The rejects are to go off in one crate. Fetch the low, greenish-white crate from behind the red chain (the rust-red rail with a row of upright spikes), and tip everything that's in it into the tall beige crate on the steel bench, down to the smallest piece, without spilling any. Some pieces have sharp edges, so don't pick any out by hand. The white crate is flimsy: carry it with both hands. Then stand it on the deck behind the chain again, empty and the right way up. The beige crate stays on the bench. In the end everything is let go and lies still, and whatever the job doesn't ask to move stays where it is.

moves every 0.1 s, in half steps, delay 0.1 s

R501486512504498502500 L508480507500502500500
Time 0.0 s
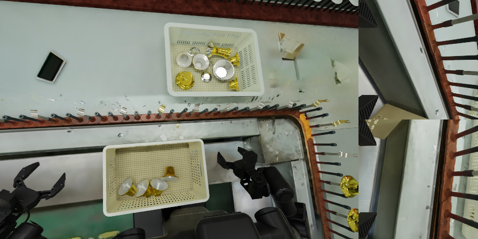C576 R608709245490582556598498520108e665678157 L409711231534559573590501457108e452686134

R504472522506498502500 L513462513502506498500
R511448539512498503494e528476530 L522430524504510498494
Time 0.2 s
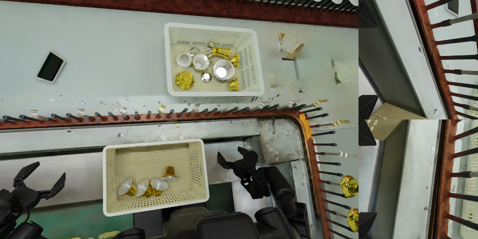C576 R608707246488581557598499521108e666677159 L410708233536559572589501455108e451685134

R510432551516496503494e531472536 L528412530504510498494e464468501
R514416557522496504492 L535392539504514500492e451458506
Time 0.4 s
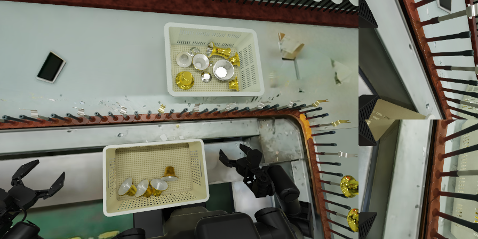C576 R608700251486578560597500523105e669675162 L413698236539557572588500452105e447683135

R511406561526496504494 L539392539502516498494
R513400561526496504494 L543386545502514498494
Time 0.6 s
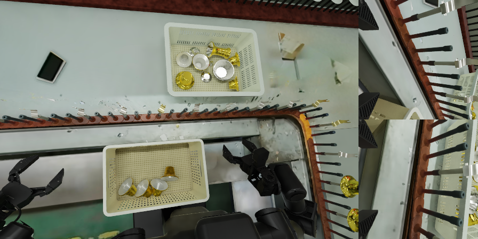C576 R609689258482571568597500525100e671673167 L419685241545556570584499446100e441678138

R514398559528496504500 L542386549502512498500
R516396557530498504495 L550388552504514496495
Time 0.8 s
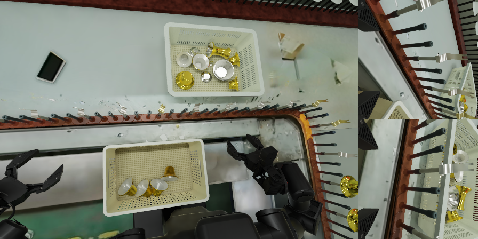C576 R610681263480566573596499527097e672672170 L422676245548555568582498443098e437675141

R514396553530498506500 L552392554506512494500e449448542
R516398553528500506494 L558398558506510494494e454448547
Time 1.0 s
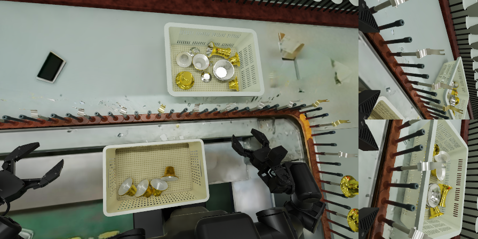C576 R611671268478558579596499528095e672672173 L428664251553552567580497440095e431670146

R518398554528502504500 L560406559504508496495
R518400559528504506494e500496552 L569414567507506492494
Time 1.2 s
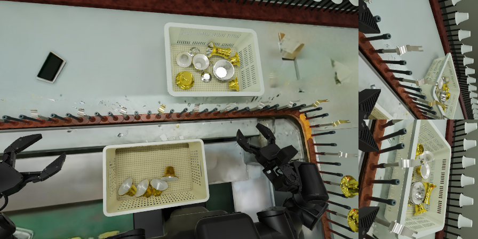C576 R612661273477550584596498527092e673671177 L434654257556550566578496437092e427665152

R517402563525504508500e498494556 L573420572507502490500
R513412571521504508495 L581436576505500488495
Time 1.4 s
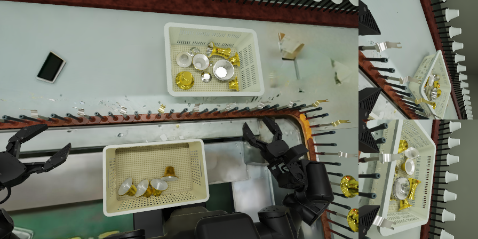C576 R614651280477541588597498526089e673670182 L442646265558546567577494437089e424662159

R514420577517506507500 L584446581505498488500
R513438587512506507494 L590466585501496490494
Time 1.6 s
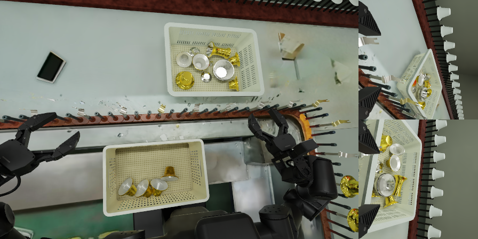C576 R616643288479535591597499523086e674668188 L451641273559542568578492438086e423659166

R515452595508508507500 L590478587497494490500
R517474600502506506494 L594496583491494489494
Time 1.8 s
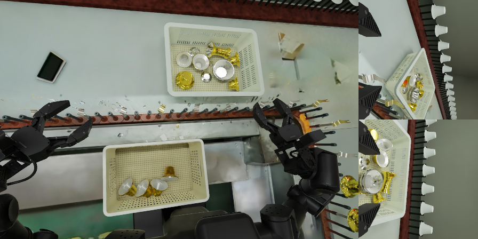C576 R618637298481531593598501520083e675663192 L461639283559541570579488440083e422656174

R520490602498504506500 L594510581489492491500e490444547
R533510599491504507495 L588524579486492493494e489434537
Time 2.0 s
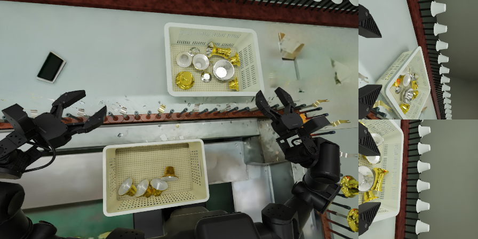C576 R620636308481531593598504519080e677657197 L471638291559541570580483443080e421651179

R524512556494502506500 L545526547488494497500
R530514556492502505500 L550530550486492497500
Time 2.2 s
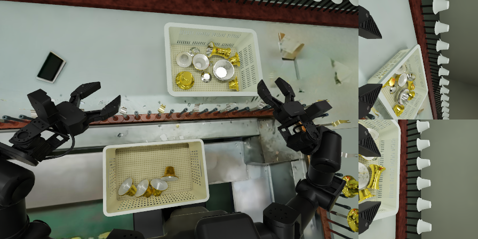C576 R623637315481533592598506518078e677654199 L477642297558544569581479445077e421647183

R540526577489502509500 L571534576482484495500
R562534587487504509500 L588548587478486496500
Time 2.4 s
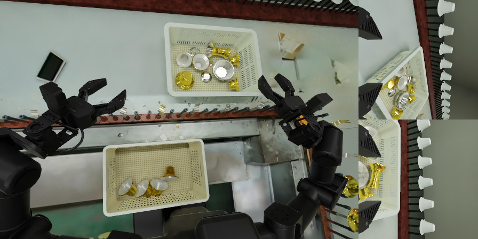C576 R626640323480536591598510518077e677652202 L483646305554547570584474453076e424649192

R558544581485504507500 L586544589482484499500
R560546579484504505500 L580544588482482503500
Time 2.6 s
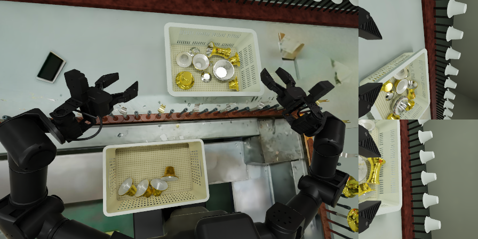C576 R633645331480540589598513516077e676650206 L492651314549552570587471461076e430652204

R548556576482502505500 L582548586482482505500
R546558578484504505500 L582546586483480507500
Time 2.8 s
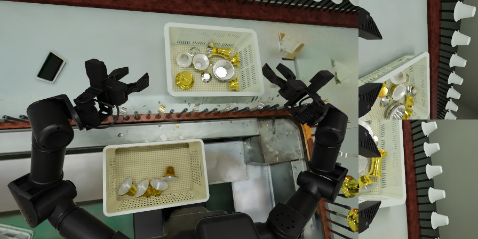C576 R638651339480546586598516514077e673649211 L500656323543558570590470469076e438653215

R534564575484504505500 L584548585481476509500
R531568573482504505500 L586548585481476509500
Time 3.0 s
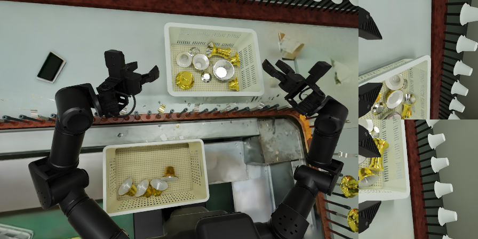C576 R643658347481551584598518512077e669649218 L508662332534564569594472480076e448653224

R523566564484504505500 L581544576483476509500
R522560558488506505500 L569540569483476509500
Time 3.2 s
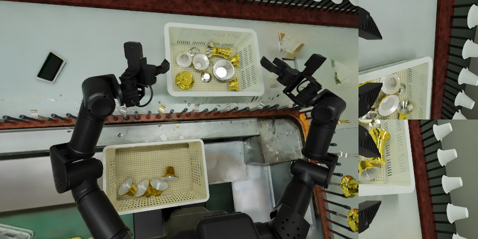C576 R646665354481556581598520509077e665648224 L516666341526569568596474490076e459652232

R515548541490504503500 L554532552485480507500
R510536531494504502500 L537524537490484505500
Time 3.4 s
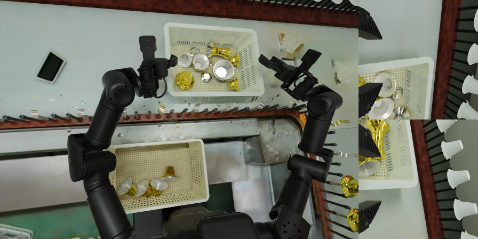C576 R648671358482559579597521507077e661647228 L523670346519573566597476498076e468649237

R505514516 L515512519496492504500
R500506504 L504502506
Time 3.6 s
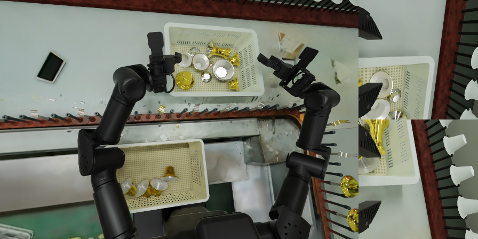C576 R648673360483559579597522505077e660646229 L525672349516574565597477502076e473648239

L496498502
L500500500
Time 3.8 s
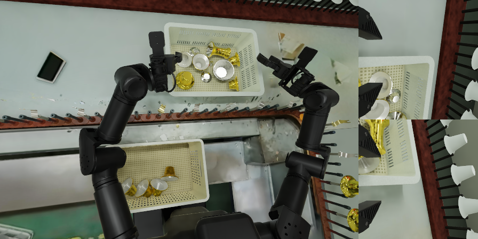C576 R648673360483559579597522505077e660646229 L525671349516574565597478502076e473648239

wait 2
R497514514500500500493 L505516512500500500494
R496526526498498500493 L508532523498498500494
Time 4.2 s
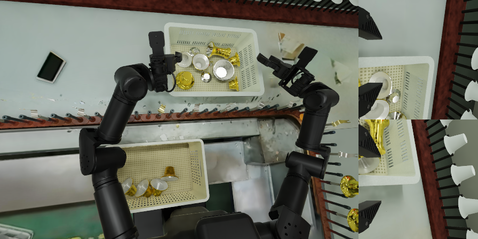C576 R649674362483559579597522505076e659646230 L525672350516574565597478502075e474647239

R489546537494498500490 L510554531494498500491
R489552545494500500493 L513564537494498500493
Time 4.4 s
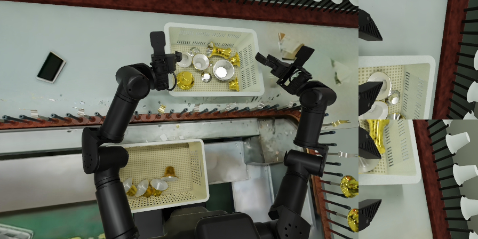C576 R648678365482560578598521506070e655645233 L527677353516575564597477502070e477647240

R485550537494500502491 L508560531492498501491
R488540529492500501493 L504550522492498501493
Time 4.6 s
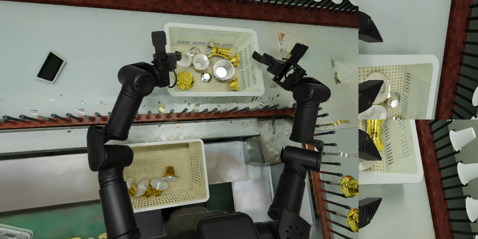C576 R646684369482562576597522506065e650643238 L529684356516577562597477503065e481645241

R492526521494500500491 L499534516494498502491
R491516515496500500493 L499526512496498500493
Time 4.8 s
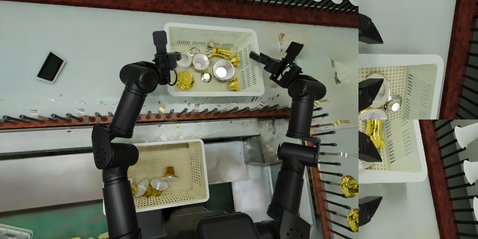C576 R645687372481564575597522505060e646641241 L529688358515578560597478504061e485642242

R497510508498500500460 L497512508498498500460
R500502502498500500460 L496504502500498500460
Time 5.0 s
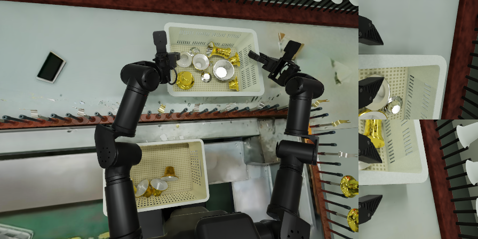C576 R645689372481565574597522505048e643639242 L529690359515579560597478505048e487642243

R500498500500500500460 L498498502500500500460
R500498500500500500470 L500498500500500500469e500494500
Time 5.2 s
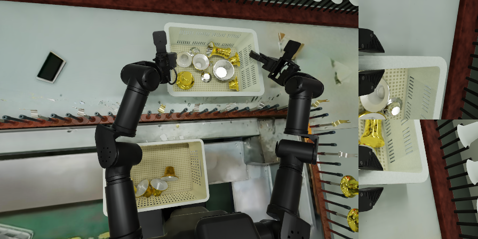C576 R645688373481565574597523505023e643639243 L529690359515579560597477505023e487641243

R502502500500500498478 L496500500500500500478
R502502500500500498478 L496500502500500500478
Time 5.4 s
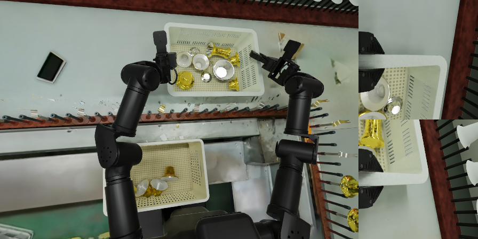C576 R645688373481565574597522505023e643639243 L529690359515579560597477505023e487641243

R502502500500500500478 L496500502500500500478
hold
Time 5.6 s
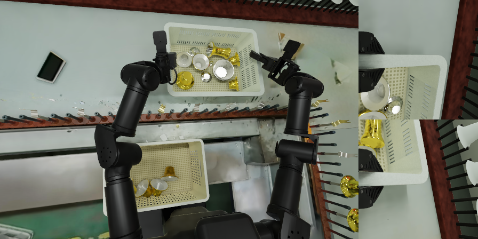C576 R645688373481565574597522505023e643639243 L529690359515579560597477504023e487641243

hold
hold
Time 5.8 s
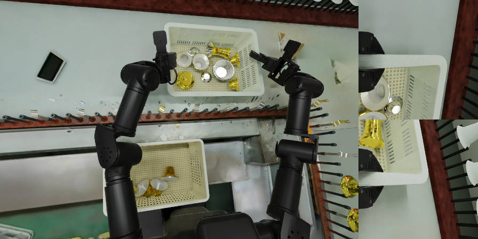C576 R645688373481565574597523505023e643639243 L529690359516579560597477504023e487641243

hold
R502484500502502498490 L496484502
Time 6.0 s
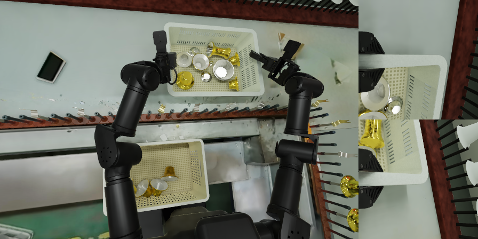C576 R645688373481565574597523505023e643639242 L529690359516579560597477504023e487641243

R500468500 L496468502504500500490
R498432502508500501490 L494434502508498501490
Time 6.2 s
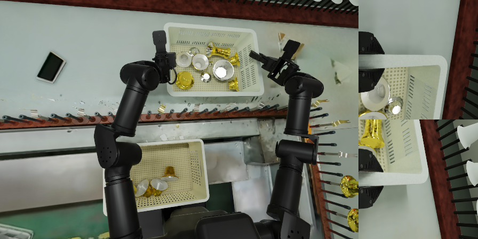C576 R644687372481565574597522505023e644639242 L528688358515579559597478505023e486640243

R496402504512500501490 L492406503512500501490
R484382503514500501490 L482388503514500499490
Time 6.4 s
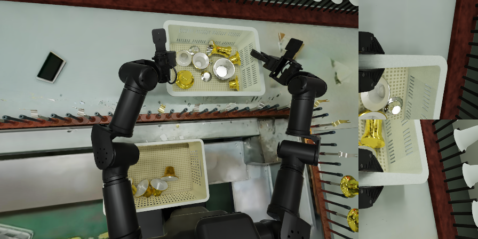C576 R643680372481563575597522506023e646638241 L527681358515577562597478504023e483640242

R474374500514500499490 L472382498514500499490
R466370495516500499490 L464378493514500499490
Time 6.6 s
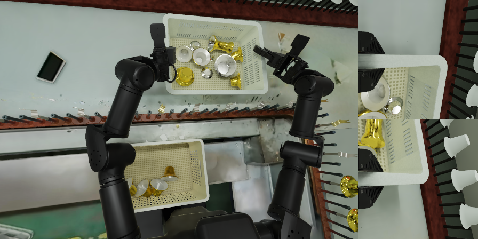C576 R640669371481560577597522507023e647637240 L524671357515575565597478504023e479638242

R463372491516500501490 L461380491514500499490
R457378489516500501490 L455386487514500499490
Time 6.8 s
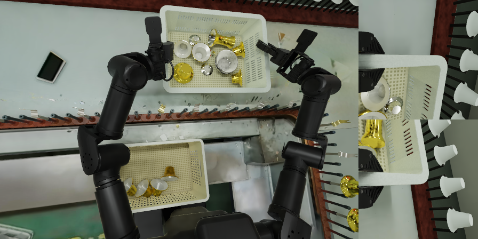C576 R635658370481557580597521508023e648637240 L519660356515572567597478503023e475636241

R453380484514500499490 L451392482514498499490
R445382480514500499490 L446394478514498499490
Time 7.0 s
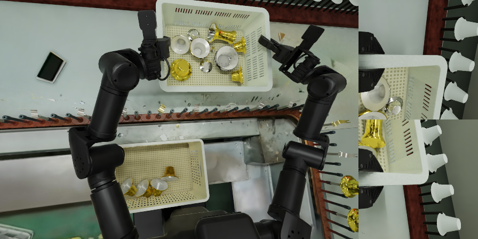C576 R630648368481554582597521509023e648636240 L514651354514570570597478502023e470634240

R444384476514500499490 L444396474514500499490
R438390469516500501490 L438400469514500499490
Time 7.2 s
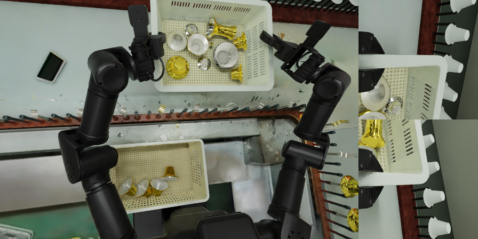C576 R624638366481552584598520510023e647636241 L508642351514567573597477502023e466633238

R438392465516500501490 L438404465514500499490
R452414470512500501490 L452424470512500499490
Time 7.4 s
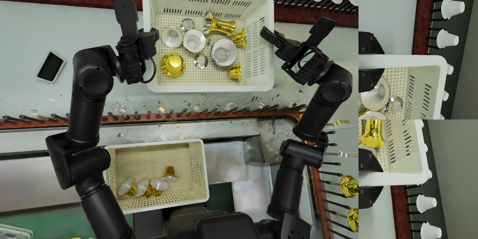C576 R617629362481548586598519511023e645636242 L501633348515564575597477501023e461631236

R466430477510500501490 L466442477510500499490
R485456487506502500490 L485464489e496500498
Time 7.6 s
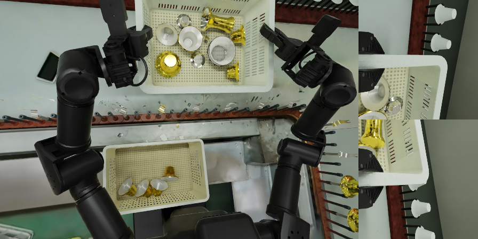C576 R613623360481546587598519511023e643636243 L497629346515562577597477500023e458631235

R496474496e508492497 L498478496e506502502
R504484498e512492495 L506490500
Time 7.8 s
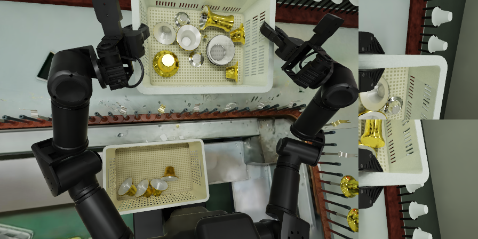C576 R612622359481546587598519511023e643636243 L496627345514562577597477500023e458631234

R506484498 L506490500
R504484498 L506490500
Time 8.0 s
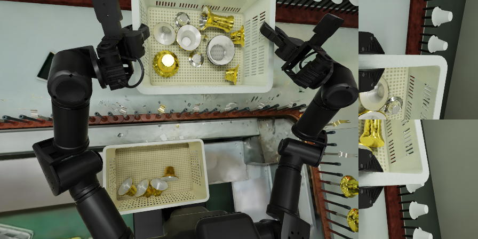C576 R612622359481546587598519511023e644635243 L496627345515562577597477500023e458631234

R504484500 L506490500
R504486500 L504490500
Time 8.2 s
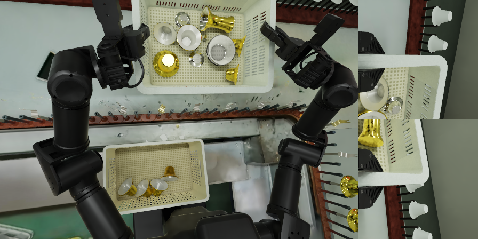C576 R613621359482545587598519511023e644635243 L496627345515561578597477500023e458631235

R502490500 L502494500
R502494500 L502496498
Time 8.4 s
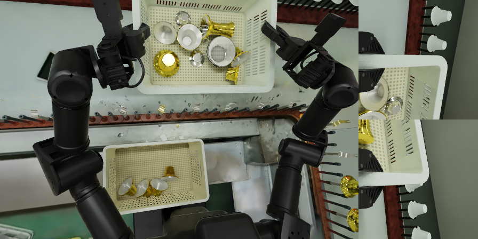C576 R613621359482545587598519511023e644635243 L497626345515561578597477500023e458631235

R500496500
hold
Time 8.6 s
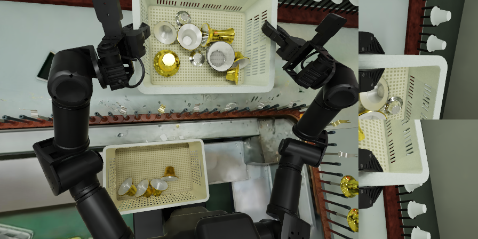C576 R613620359482545588598519511023e644635243 L497626345515561578597477500023e458631235

hold
hold
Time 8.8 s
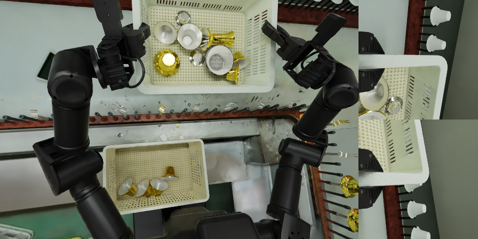C576 R613620359482545588598519511023e644635243 L497626345515561578597477500023e458631235

hold
hold
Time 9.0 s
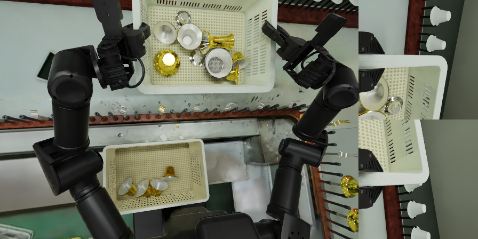C576 R613620359482545588598519511023e644635243 L497626345515561578597477500023e458631235

hold
hold
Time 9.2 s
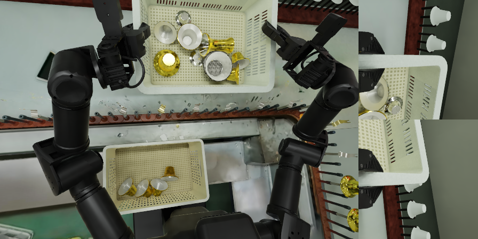C576 R613620359482545588598519510023e644635243 L497626345515561578597477500023e458631235

hold
hold
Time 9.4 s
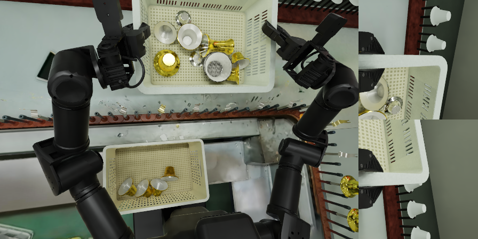C576 R613620359482545588598519510023e644635243 L497626345515561578597476500023e458631235

hold
R485486489502498500490 L485488491
R469472480504498500490 L469478480504500498490
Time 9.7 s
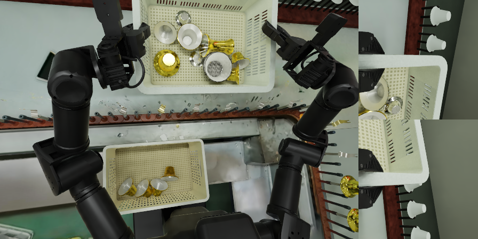C576 R612619358482544588598519510023e643635243 L496626344515561578597476500023e457631234

R446454466508498499490 L446460466508500499490
R433446455510498499490 L435452457510500499490
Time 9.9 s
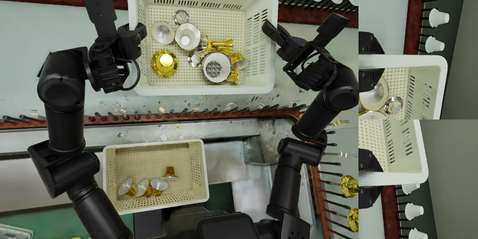C576 R607615355482542589598518511023e641635244 L491622341516559579597475499023e453631232

R422438448512498499490 L424442448512498499490
R418436446512498499490e473500510 L420440444514498499490
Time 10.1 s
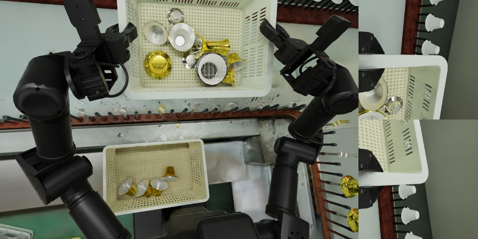C576 R600608349482538591598517512023e638636245 L484616336516556582597475498023e448632228

R412436443514498499490e473498510 L414442443516498499490
R412438443516496497490 L414444441516498499490
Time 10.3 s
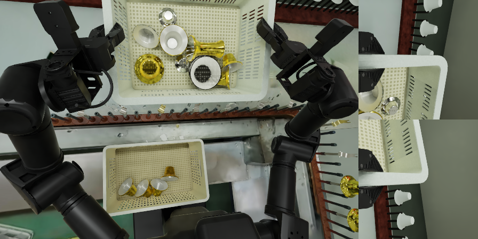C576 R591601343482533592598517513023e635636246 L475610330516551585597475497023e442632223

R406446443516496497490 L410448437516496501490
R404448443516496499490 L409450433516496499490
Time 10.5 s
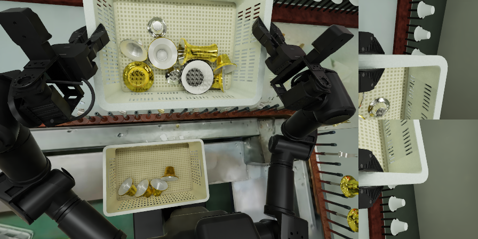C576 R582595337481528594598516515023e631636247 L466605323515546587597475497023e437632218

R400456442516494499490 L405458431518496501490e440504419
R400460442516494499490 L405462431518494501490e441506409
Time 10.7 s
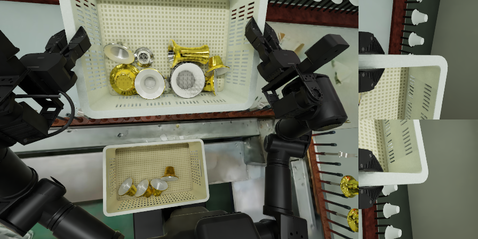C576 R572589331479522595597515518023e626636248 L456601316514541590597475497023e431633210

R402474442518494499490e478500504 L407472425518494501490
R402484442518492499490e486502503 L408480423518494501490
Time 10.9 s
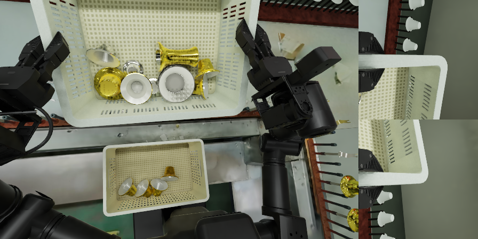C576 R562586325477516596597515520023e623637249 L446597308511535593597476497023e425634200

R406498441518492497490 L412494417516492501490
R410506441516492499490 L416502411518490501490
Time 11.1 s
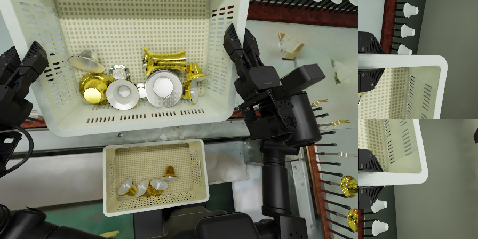C576 R552584319475509596596513524023e621638249 L437597300509529595597477498023e422638190

R420524440512490501490e488524499 L429520404516490503490e501586460
R423536436512486499490e502524496 L434534395514488501490e514602477
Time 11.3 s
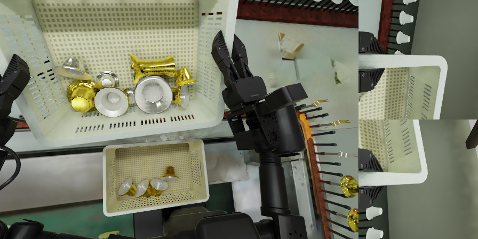C576 R545585313473504596595514526023e619640249 L430598291505524597598478500023e421645184

R435538433512484497490 L449538382512486501490
R449538434508486497490 L465534383510486501490
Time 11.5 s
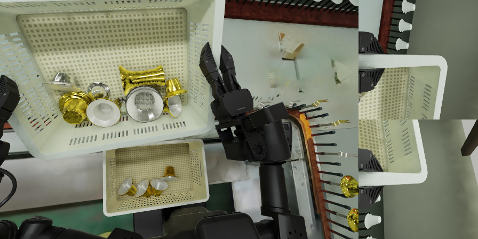C576 R538589306468500595594512532023e619643249 L425602279500520598598478504023e423655182

R465532433508486501490 L481518384510488503490
R471530432508484505490e521530490 L487506379510486505490e508542414
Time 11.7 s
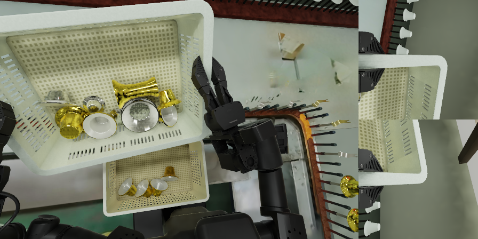C576 R535591299463496593592511537023e620647248 L423604267496517598597479508023e424661177

R495546433505486514490e538558477 L509482386507488517490e499510406
R513564437504488522490 L524464392504488524490
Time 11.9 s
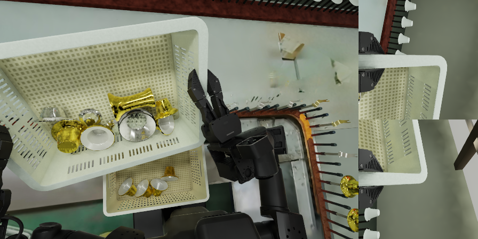C576 R535595290458490590589517543023e624655245 L424602252489513599598485513023e424663167

R532586448502494530490 L546448423501494534490
R545600457497498534490 L558442450501498538490
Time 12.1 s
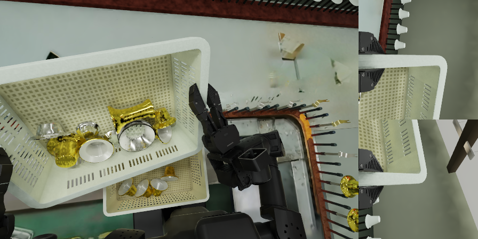C576 R538600285458484589586525545023e628664239 L427597246486511598599494514023e423659163

R549600466497500534490 L570442471503502538490e482438477
R548596470500502532490e546618365 L573444483505504538490e485440485
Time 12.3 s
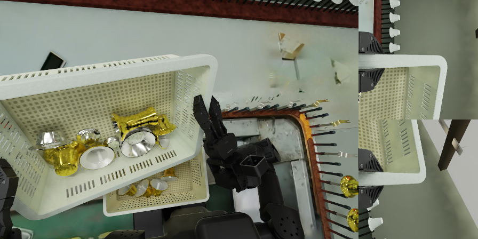C576 R543608282461478589582536545023e633677228 L434591242486508599599508514023e421653161

R546582473504506530490e538594368 L575448490507506535490
R544570473506508527490 L573450493512508531490
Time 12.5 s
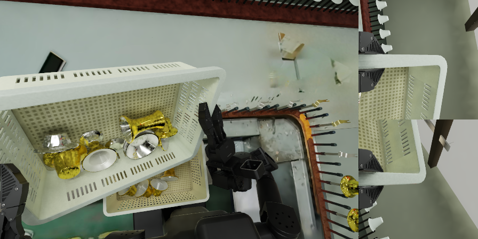C576 R549615279467470589578544544023e637686216 L442585241487503599597520512023e420647161

R538546475510508523490 L567452493516512527490
R534532476513508519490 L561454491518512523490
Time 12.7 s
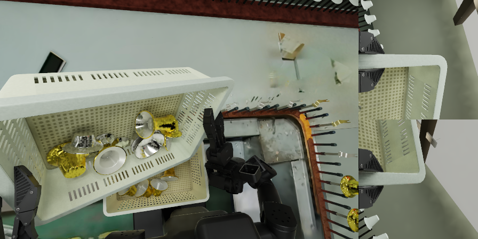C576 R555618276473462589575550544023e640691207 L449580240491497600595529509023e419645162

R530518476515510513490 L551456486521512518490
R526508476515510511490 L545458483521512516490
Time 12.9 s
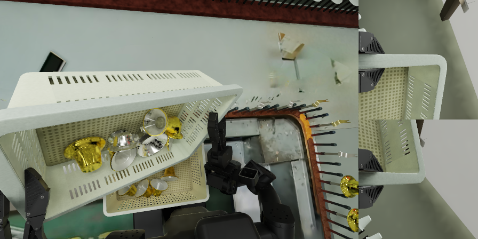C576 R559618273480455587574551544023e641693201 L455576239496489599593535507023e419644164

R520498475515508509490 L538458477521510512490e502510500
R520490475517508509490 L536458475521510510490e502514496
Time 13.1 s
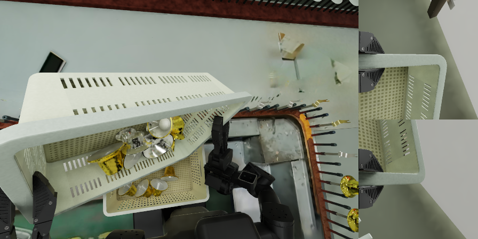C576 R562617270485448584573552545023e641694199 L459572237501482598592539506023e419645164

R516484471519510507490 L530458470521510510490
R514478469520510505490 L526460468521510508490
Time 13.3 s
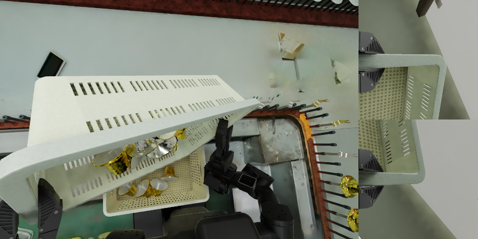C576 R565615267491441581573551546023e640695197 L463568234505475597591542506023e419647165

R512474469520510505490 L523460462523510508490
R513472467520508505490 L523460460523510508490
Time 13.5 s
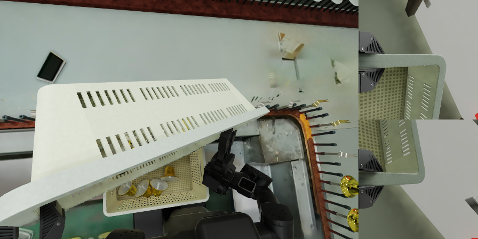C576 R568611262497433575573549547023e638696197 L466563230511465593589545506023e420649167

R511472467520508503490 L521460457524510506490
R509468465520508503490 L519460455524510506490e508526503
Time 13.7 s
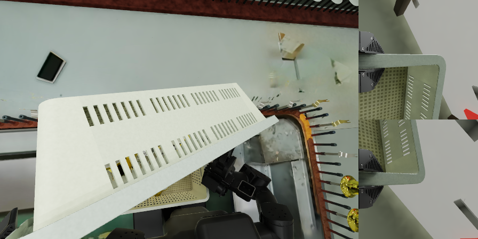C576 R570608259500429571573548548023e637696197 L468560227514460591588546507023e420651168

R507466464522508504490 L516460451524510506490e508528499
R505466464522508504490 L514462449524508506490
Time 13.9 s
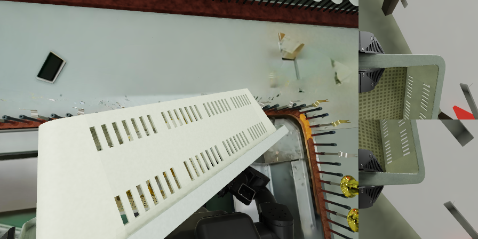C576 R572604255504424565573546550023e636696198 L470556222519453586587548507023e421654168

R505466462522510504490e474508504 L512464449524508506490
R505464460524510504490e473506506 L512464445524510506490
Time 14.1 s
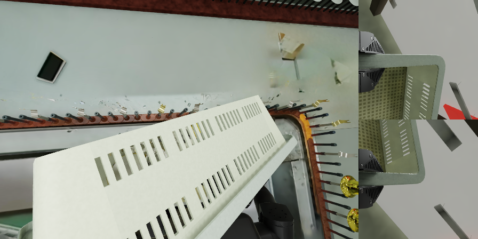C576 R573600251508419558574544551023e634697199 L471553216522446581586549509023e422656169

R502470468520508503490 L510470453522508506490
R500474474518506501490 L507476460518506503490
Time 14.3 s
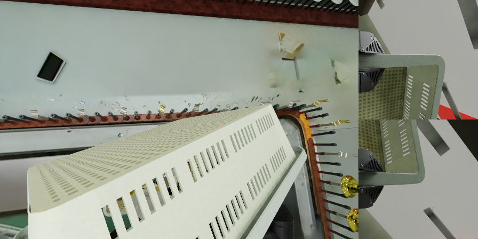C576 R574597247511415551574542553023e631697200 L473550211526441576586551510023e423658171

R497488488508504499490 L504486478510504501490
R492496497 L499494492
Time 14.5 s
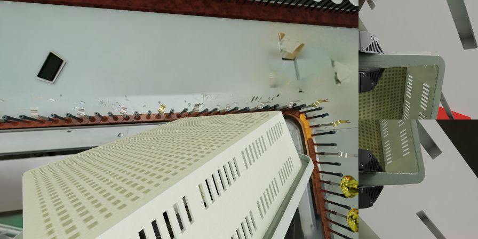C576 R575595245513413547574540554023e631697201 L474548208528438573585551511023e423659172

R490502503 L496498500
R490502503 L498498500
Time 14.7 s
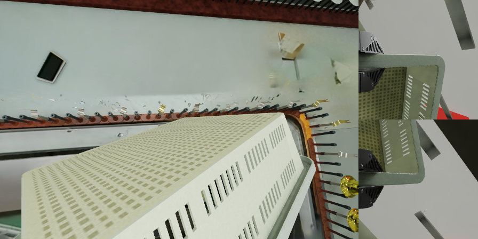C576 R575595245513413547574540553023e631697201 L473548208528438573585551511023e423660172

R492502503
R492502503
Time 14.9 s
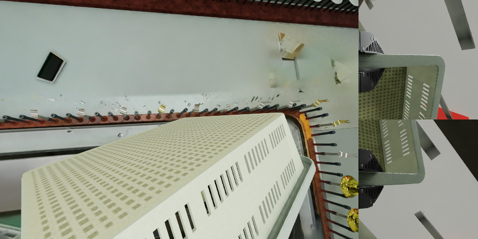C576 R575595245513413547575540553023e630697201 L473548208527438573585551511023e423660172

R492504503
R492502503
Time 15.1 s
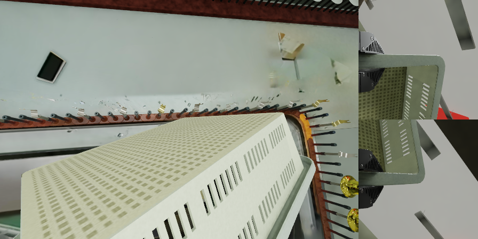C576 R575595245513413548575540553023e630697201 L473548209527438573585551511023e423660172

R494502504
R494502502
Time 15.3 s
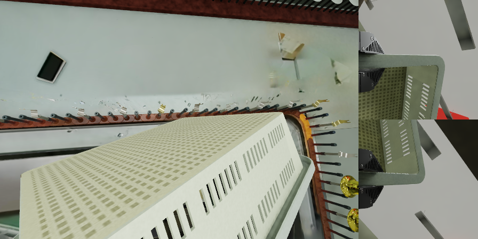C576 R574595245513413548575540553023e630697201 L473548209527438573585551511023e423660172

R496502502
R496502502
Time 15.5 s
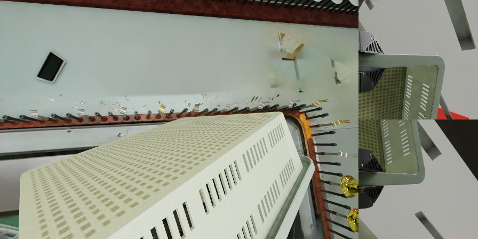C576 R574595245512413548575540553023e630697201 L473548209527438573585551511023e423660172

hold
hold
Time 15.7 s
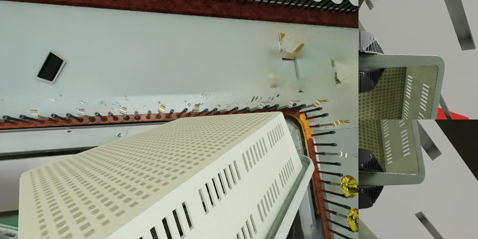C576 R574595245512413548575540553023e630697201 L473548208527438573586551511023e423660172

hold
hold
R508488499505506492490 L493516512504504494490
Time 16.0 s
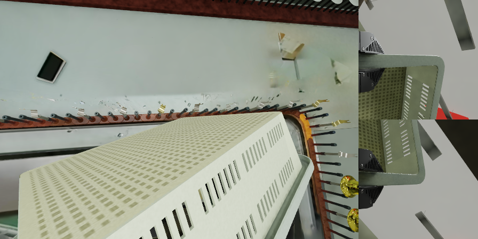C576 R574595245511413547576538552024e631697201 L473548209527437572586550511023e424662174

R518476497509510487490 L486532521507510486490
R540456505509516483490 L492542560507516481490
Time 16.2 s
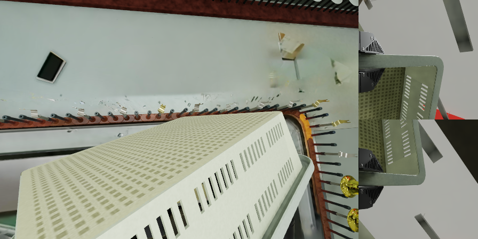C576 R575593245509411545579534551024e635695201 L471551210527434570588546509023e428669177

R551442514508520479490 L497544590506520478490
R562442533501520482490 L515530615498518480490
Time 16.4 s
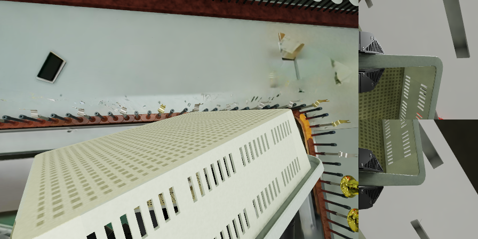C576 R579588248504410543585526546025e642692203 L470555219526430566592539504023e436678183

R565442547497516488490 L531514625491516483490
R566448561491512491490 L543502628485512489490
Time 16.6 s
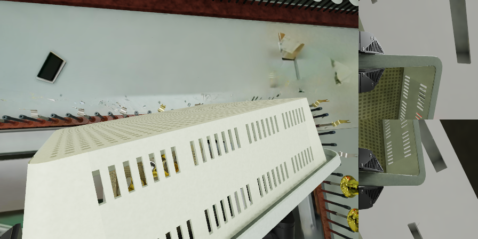C576 R585583254501411546589522540024e649687204 L473556231525430566594533499023e440682187

R565452569486508493490 L551496628479508490490e459448513
R566458581482502495490 L557490623476502494490e439412513
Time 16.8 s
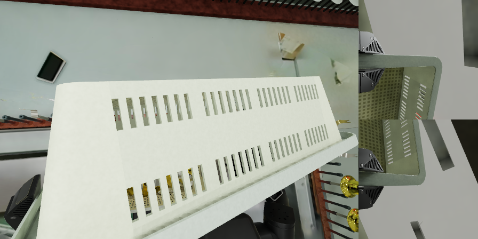C576 R591580263499415552591521537024e655681205 L477555244524433571596528494023e437677189

R565462589480500495490 L559492621472500496490
R563470597476498494490 L557498617470496496490
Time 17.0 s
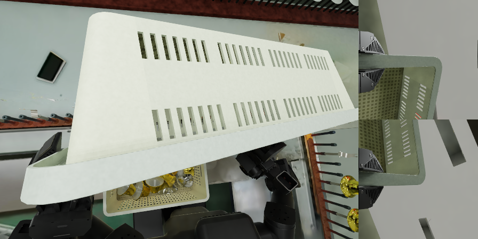C576 R597577274496420560591522536024e661676205 L483554257522440577597525492023e430666191

R559474601472494494490 L556502611468494496490
R552486604470492494490 L550516606466492495490
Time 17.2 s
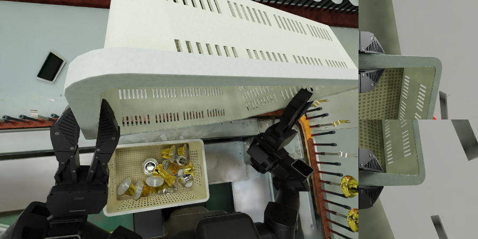C576 R602576287492428569590524535024e666669205 L488555269518450584597521491023e426653193

R546492606473492492490e528456500 L547524602466490495490
R542504607471492492490e520462503 L543536595464488493490
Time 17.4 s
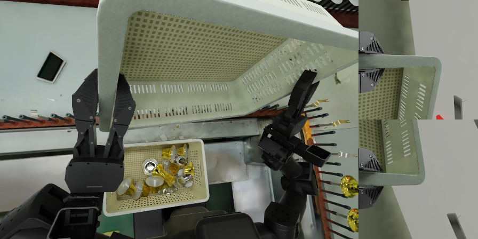C576 R607579303486441579590526535024e671663205 L493560283512464593599515493023e426641200

R540508605469490492490 L539540591464488493490
R536518603469490492490 L540546587466490493490
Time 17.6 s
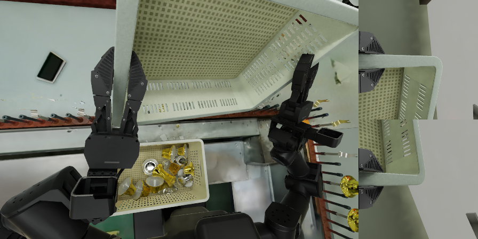C576 R610582312481450585589527536024e672659205 L495564291508474596599512495023e430637208

R535524601471490492490 L536552585466490493490
R533538599468492494490 L534560585464490493490
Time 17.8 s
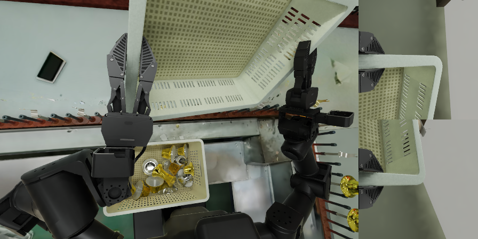C576 R613588327475465590589529536024e673654208 L500572302503491600600507498023e437634218

R533544597468492494490 L534566585464490493490
R533550593468494494490 L534574585466492493490
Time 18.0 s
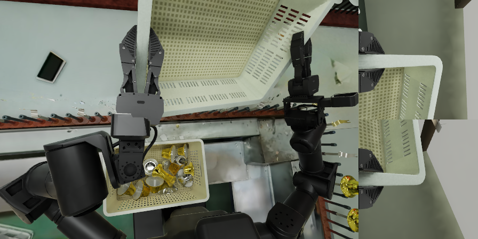C576 R616594335471476593589530535024e673652210 L502578309500501600600504500023e442632223

R533554591470496494490e476482548 L534580587467494491490
R534558583472498494490e472486548 L532586585469496492490
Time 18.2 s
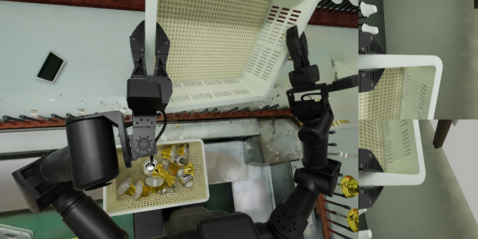C576 R619602345469489594589531533024e671650214 L506587318498514599600501502023e448632228

R534558577472500494490 L530588582471498492490e536494525
R535558569474502494490 L530592578473498492490e533496520
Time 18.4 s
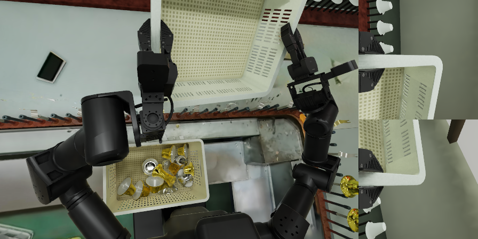C576 R622611353468501595590531531024e669648219 L509597327498525597600497503023e452632231

R535558563476502494490 L531592574474500494490
R536562557479504492490 L529598570476502494490
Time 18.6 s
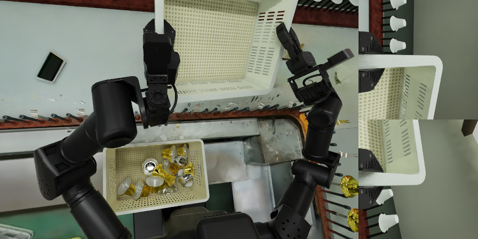C576 R626620360468512594591531527024e666646223 L512607335499535594600494504023e456632233

R534566553479504492490 L527602568477502492490
R533570547481504493490 L527608562477502492490
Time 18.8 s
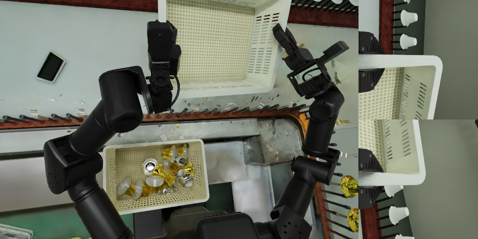C576 R630629365469522593592530524024e664644226 L515618343501543590600491503023e460634235

R533570543481506493490 L528608558476502494490
R531572536481506493490 L526612552478504494490
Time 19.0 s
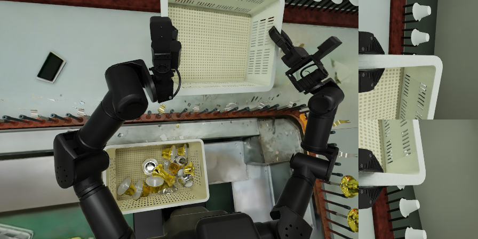C576 R634639369471530591593529520024e661642230 L518630349503551586599488503023e464635237

R530572532483506493490 L524614548479504492490
R528576526484506493490 L525618540479504492490
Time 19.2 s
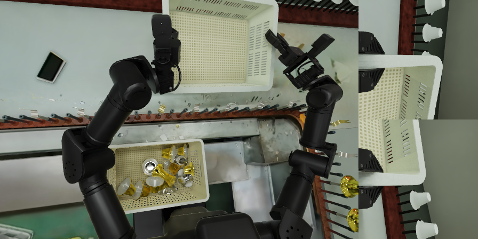C576 R637649372473538588595527517023e658640232 L521642354506557582599485503023e468637239

R528578522484506493490 L524620534481504493490e547522514
R525578518483506493490 L522622528480504495490e547524512
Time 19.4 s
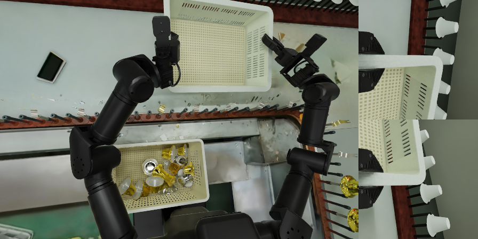C576 R640659374476545586596526514023e655640235 L524654358510562578598482502023e473639240

R523582514483506491490 L520626522479504492490
R517572511486506493490 L515612515482502495490
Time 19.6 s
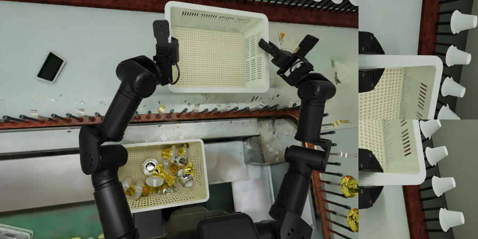C576 R643669374478553582597524510023e652639237 L527667361513568572598479502023e477641241

R513568509488506495490 L511600509484502497490
R509552509492504495490 L508578505488502499490
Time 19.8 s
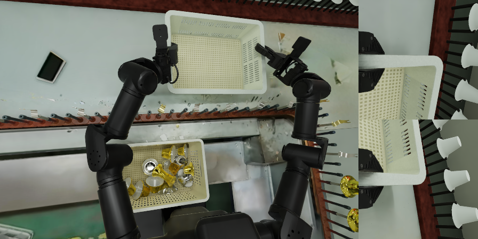C576 R645679374481558579597523507023e649639239 L528679362515571568597477503023e481642242

R503542508494502498490 L502562500490500499490
R501524508 L500542500492500501490
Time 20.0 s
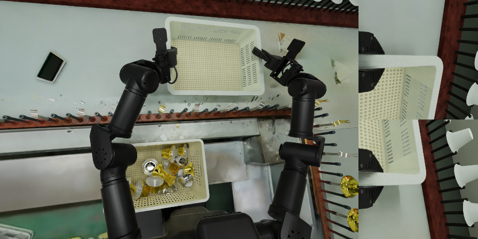C576 R645684374481561577597522507023e646639241 L529685362516574566597476503023e484642242

R499516508498502498490 L500530500494502502490
R500510506 L498514498
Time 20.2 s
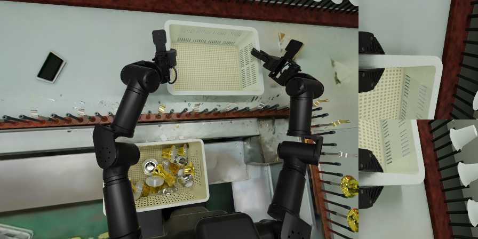C576 R645686375481561577597522506024e645638242 L529688362516575564597476504023e486641243

R500504504 L498510494
L498508494
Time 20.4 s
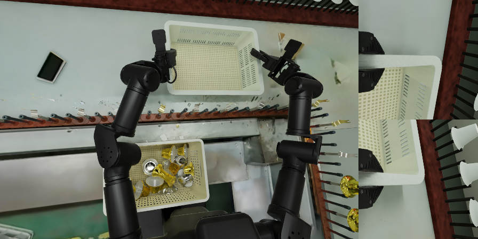C576 R645686375481561577597522506024e644638242 L529688362516575564597476504023e486641243

L498506494
L498506494
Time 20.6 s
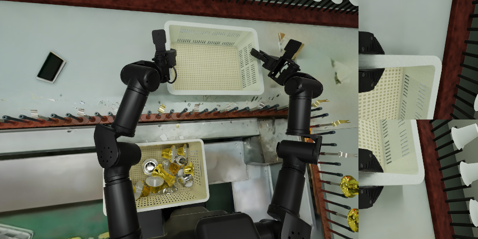C576 R645686375482562577597522506023e644638242 L529688362516575564597476504023e486641243

L500506494
L500506496
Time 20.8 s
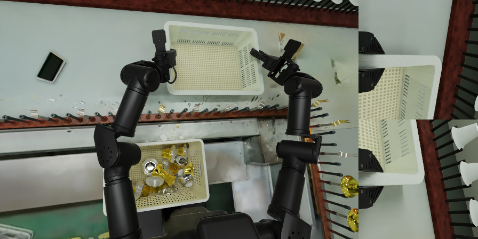C576 R645687375482561577597521506023e644638242 L529688362516575564597476504023e486641243

L500504496
L500504496
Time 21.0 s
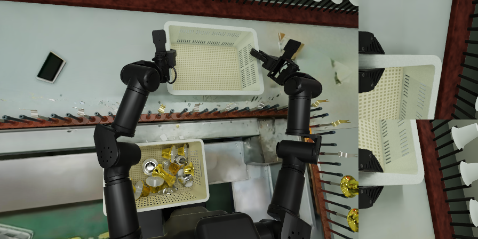C576 R645687375482561577598521506023e644638242 L529688362516575564597477503023e486641243

L500504498
hold
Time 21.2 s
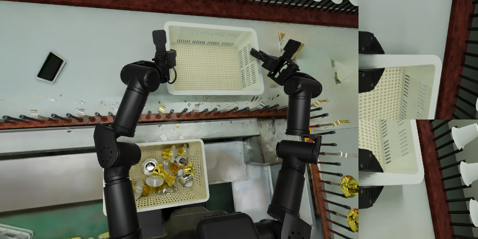C576 R645687375482561577598521506023e644638242 L529688362516575564597477503023e486641243

hold
hold
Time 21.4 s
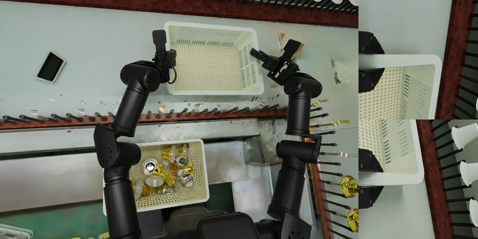C576 R645687375482561577598521506023e644638242 L529688362516575564597477503023e486641243

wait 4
R500498500500500500537 L500502498500498500536
R500498500500500500537 L500502498500498500536
R498500500500500500532 L502498500500500498532
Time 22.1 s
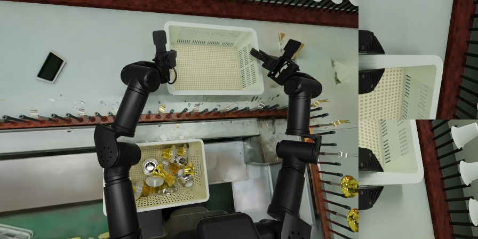C576 R646687375483561577598521505044e644638242 L529690361515576563597478504044e486641243

R494500500500500502515 L502488504502500498515
R492500499500498502505 L498492504502498500505
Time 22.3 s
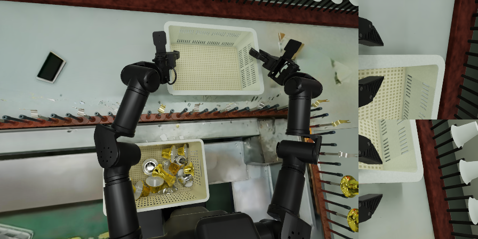C576 R646686375483561577598521505058e644638242 L529690361516576563597477503058e486642243

R496502500 L500496502
hold
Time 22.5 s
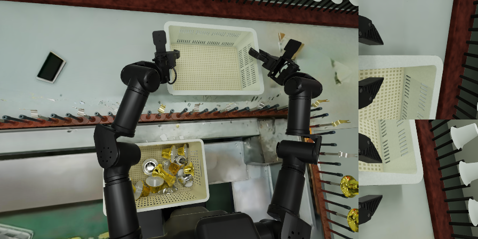C576 R646687375482561577598521506059e644638242 L529689362515576564597477504059e486642243

hold
hold
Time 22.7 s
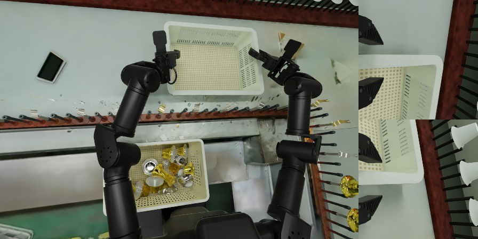C576 R646687375482561577598521506059e644638242 L529689362515575564597477504059e486642242

R503476484502500500512 L495472490500500500512
R506452468502500500512 L492446477500500500512
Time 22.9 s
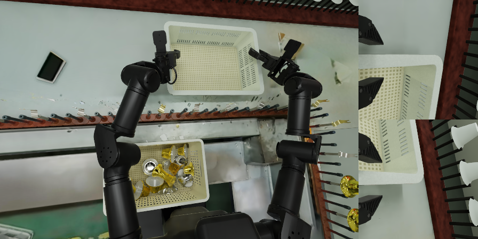C576 R645685374482561577598521506062e647639240 L528688360515576563597477504061e484642242

R517432457504500500522 L490418471506502498522
R516422453506500500516 L493410463508502499516
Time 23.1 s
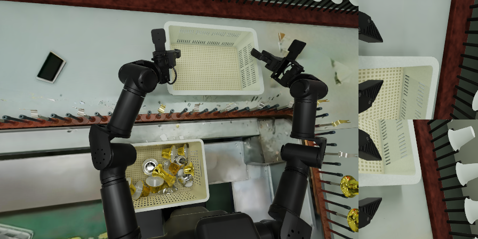C576 R646678370482561578598521505073e653639237 L527680358515575564597477504072e480642241

R518416453510500499523 L491404463510502501523
R518416453512498499516 L497402464512502501516
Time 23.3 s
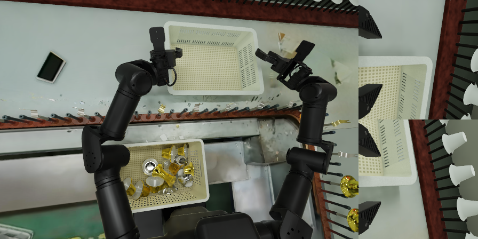C576 R648669365483558580598521506085e659640232 L525670354515573567597477503085e475643240

R513432461512498501522 L496418472512502499523
R512446469510500501516 L498436478510502499516
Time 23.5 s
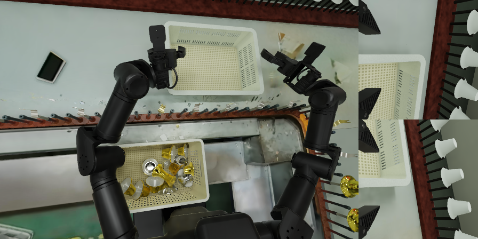C576 R649661361482554582597521508097e663640227 L525661350516570570597477502097e471643239

R505476482504500500510 L497468488504500500510
R504492494 L500490496
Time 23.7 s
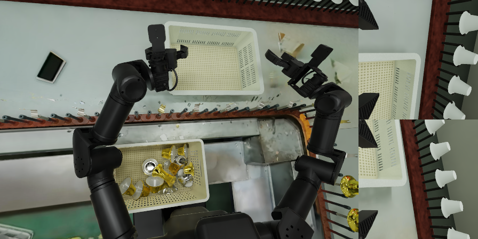C576 R650658359482553583597521508107e665640225 L524657349516569571597477501107e470643239

hold
hold
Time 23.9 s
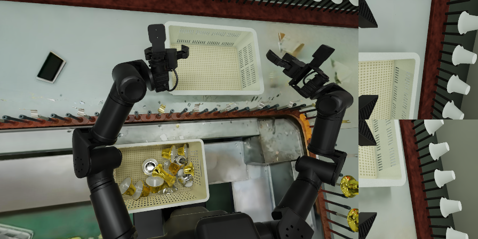C576 R650658358482553583597521508108e666640225 L524657349516569571597477501108e470643239

hold
hold
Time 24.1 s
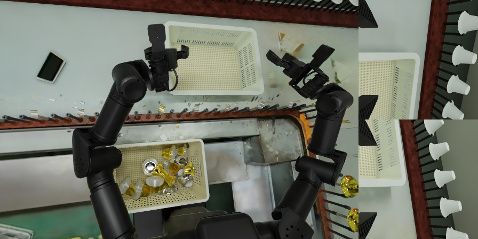C576 R650658358482553583597521508108e666640225 L524657349516569571597477501108e470643239

hold
hold
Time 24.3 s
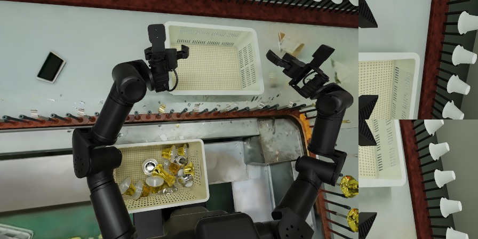C576 R650658358482553583597521508108e666640225 L524657349516569571597477501108e470643239

hold
hold
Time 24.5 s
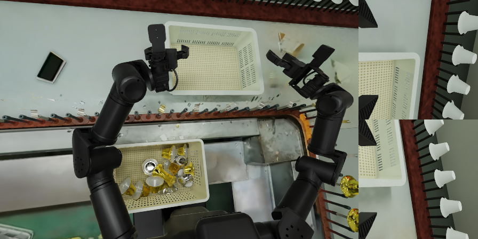C576 R650658358482553583597521508108e666640225 L524657349516569571597477501108e470643239

hold
hold
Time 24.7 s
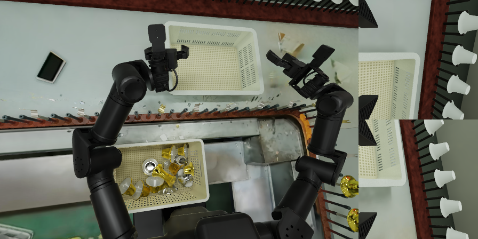C576 R650658358482553583597521508108e666640225 L524657349515569571597477501108e470643239

hold
hold
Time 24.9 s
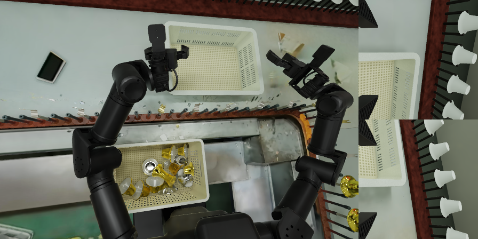C576 R650658358482553583597521508108e666640225 L524657349515569571597477501108e470643239

done
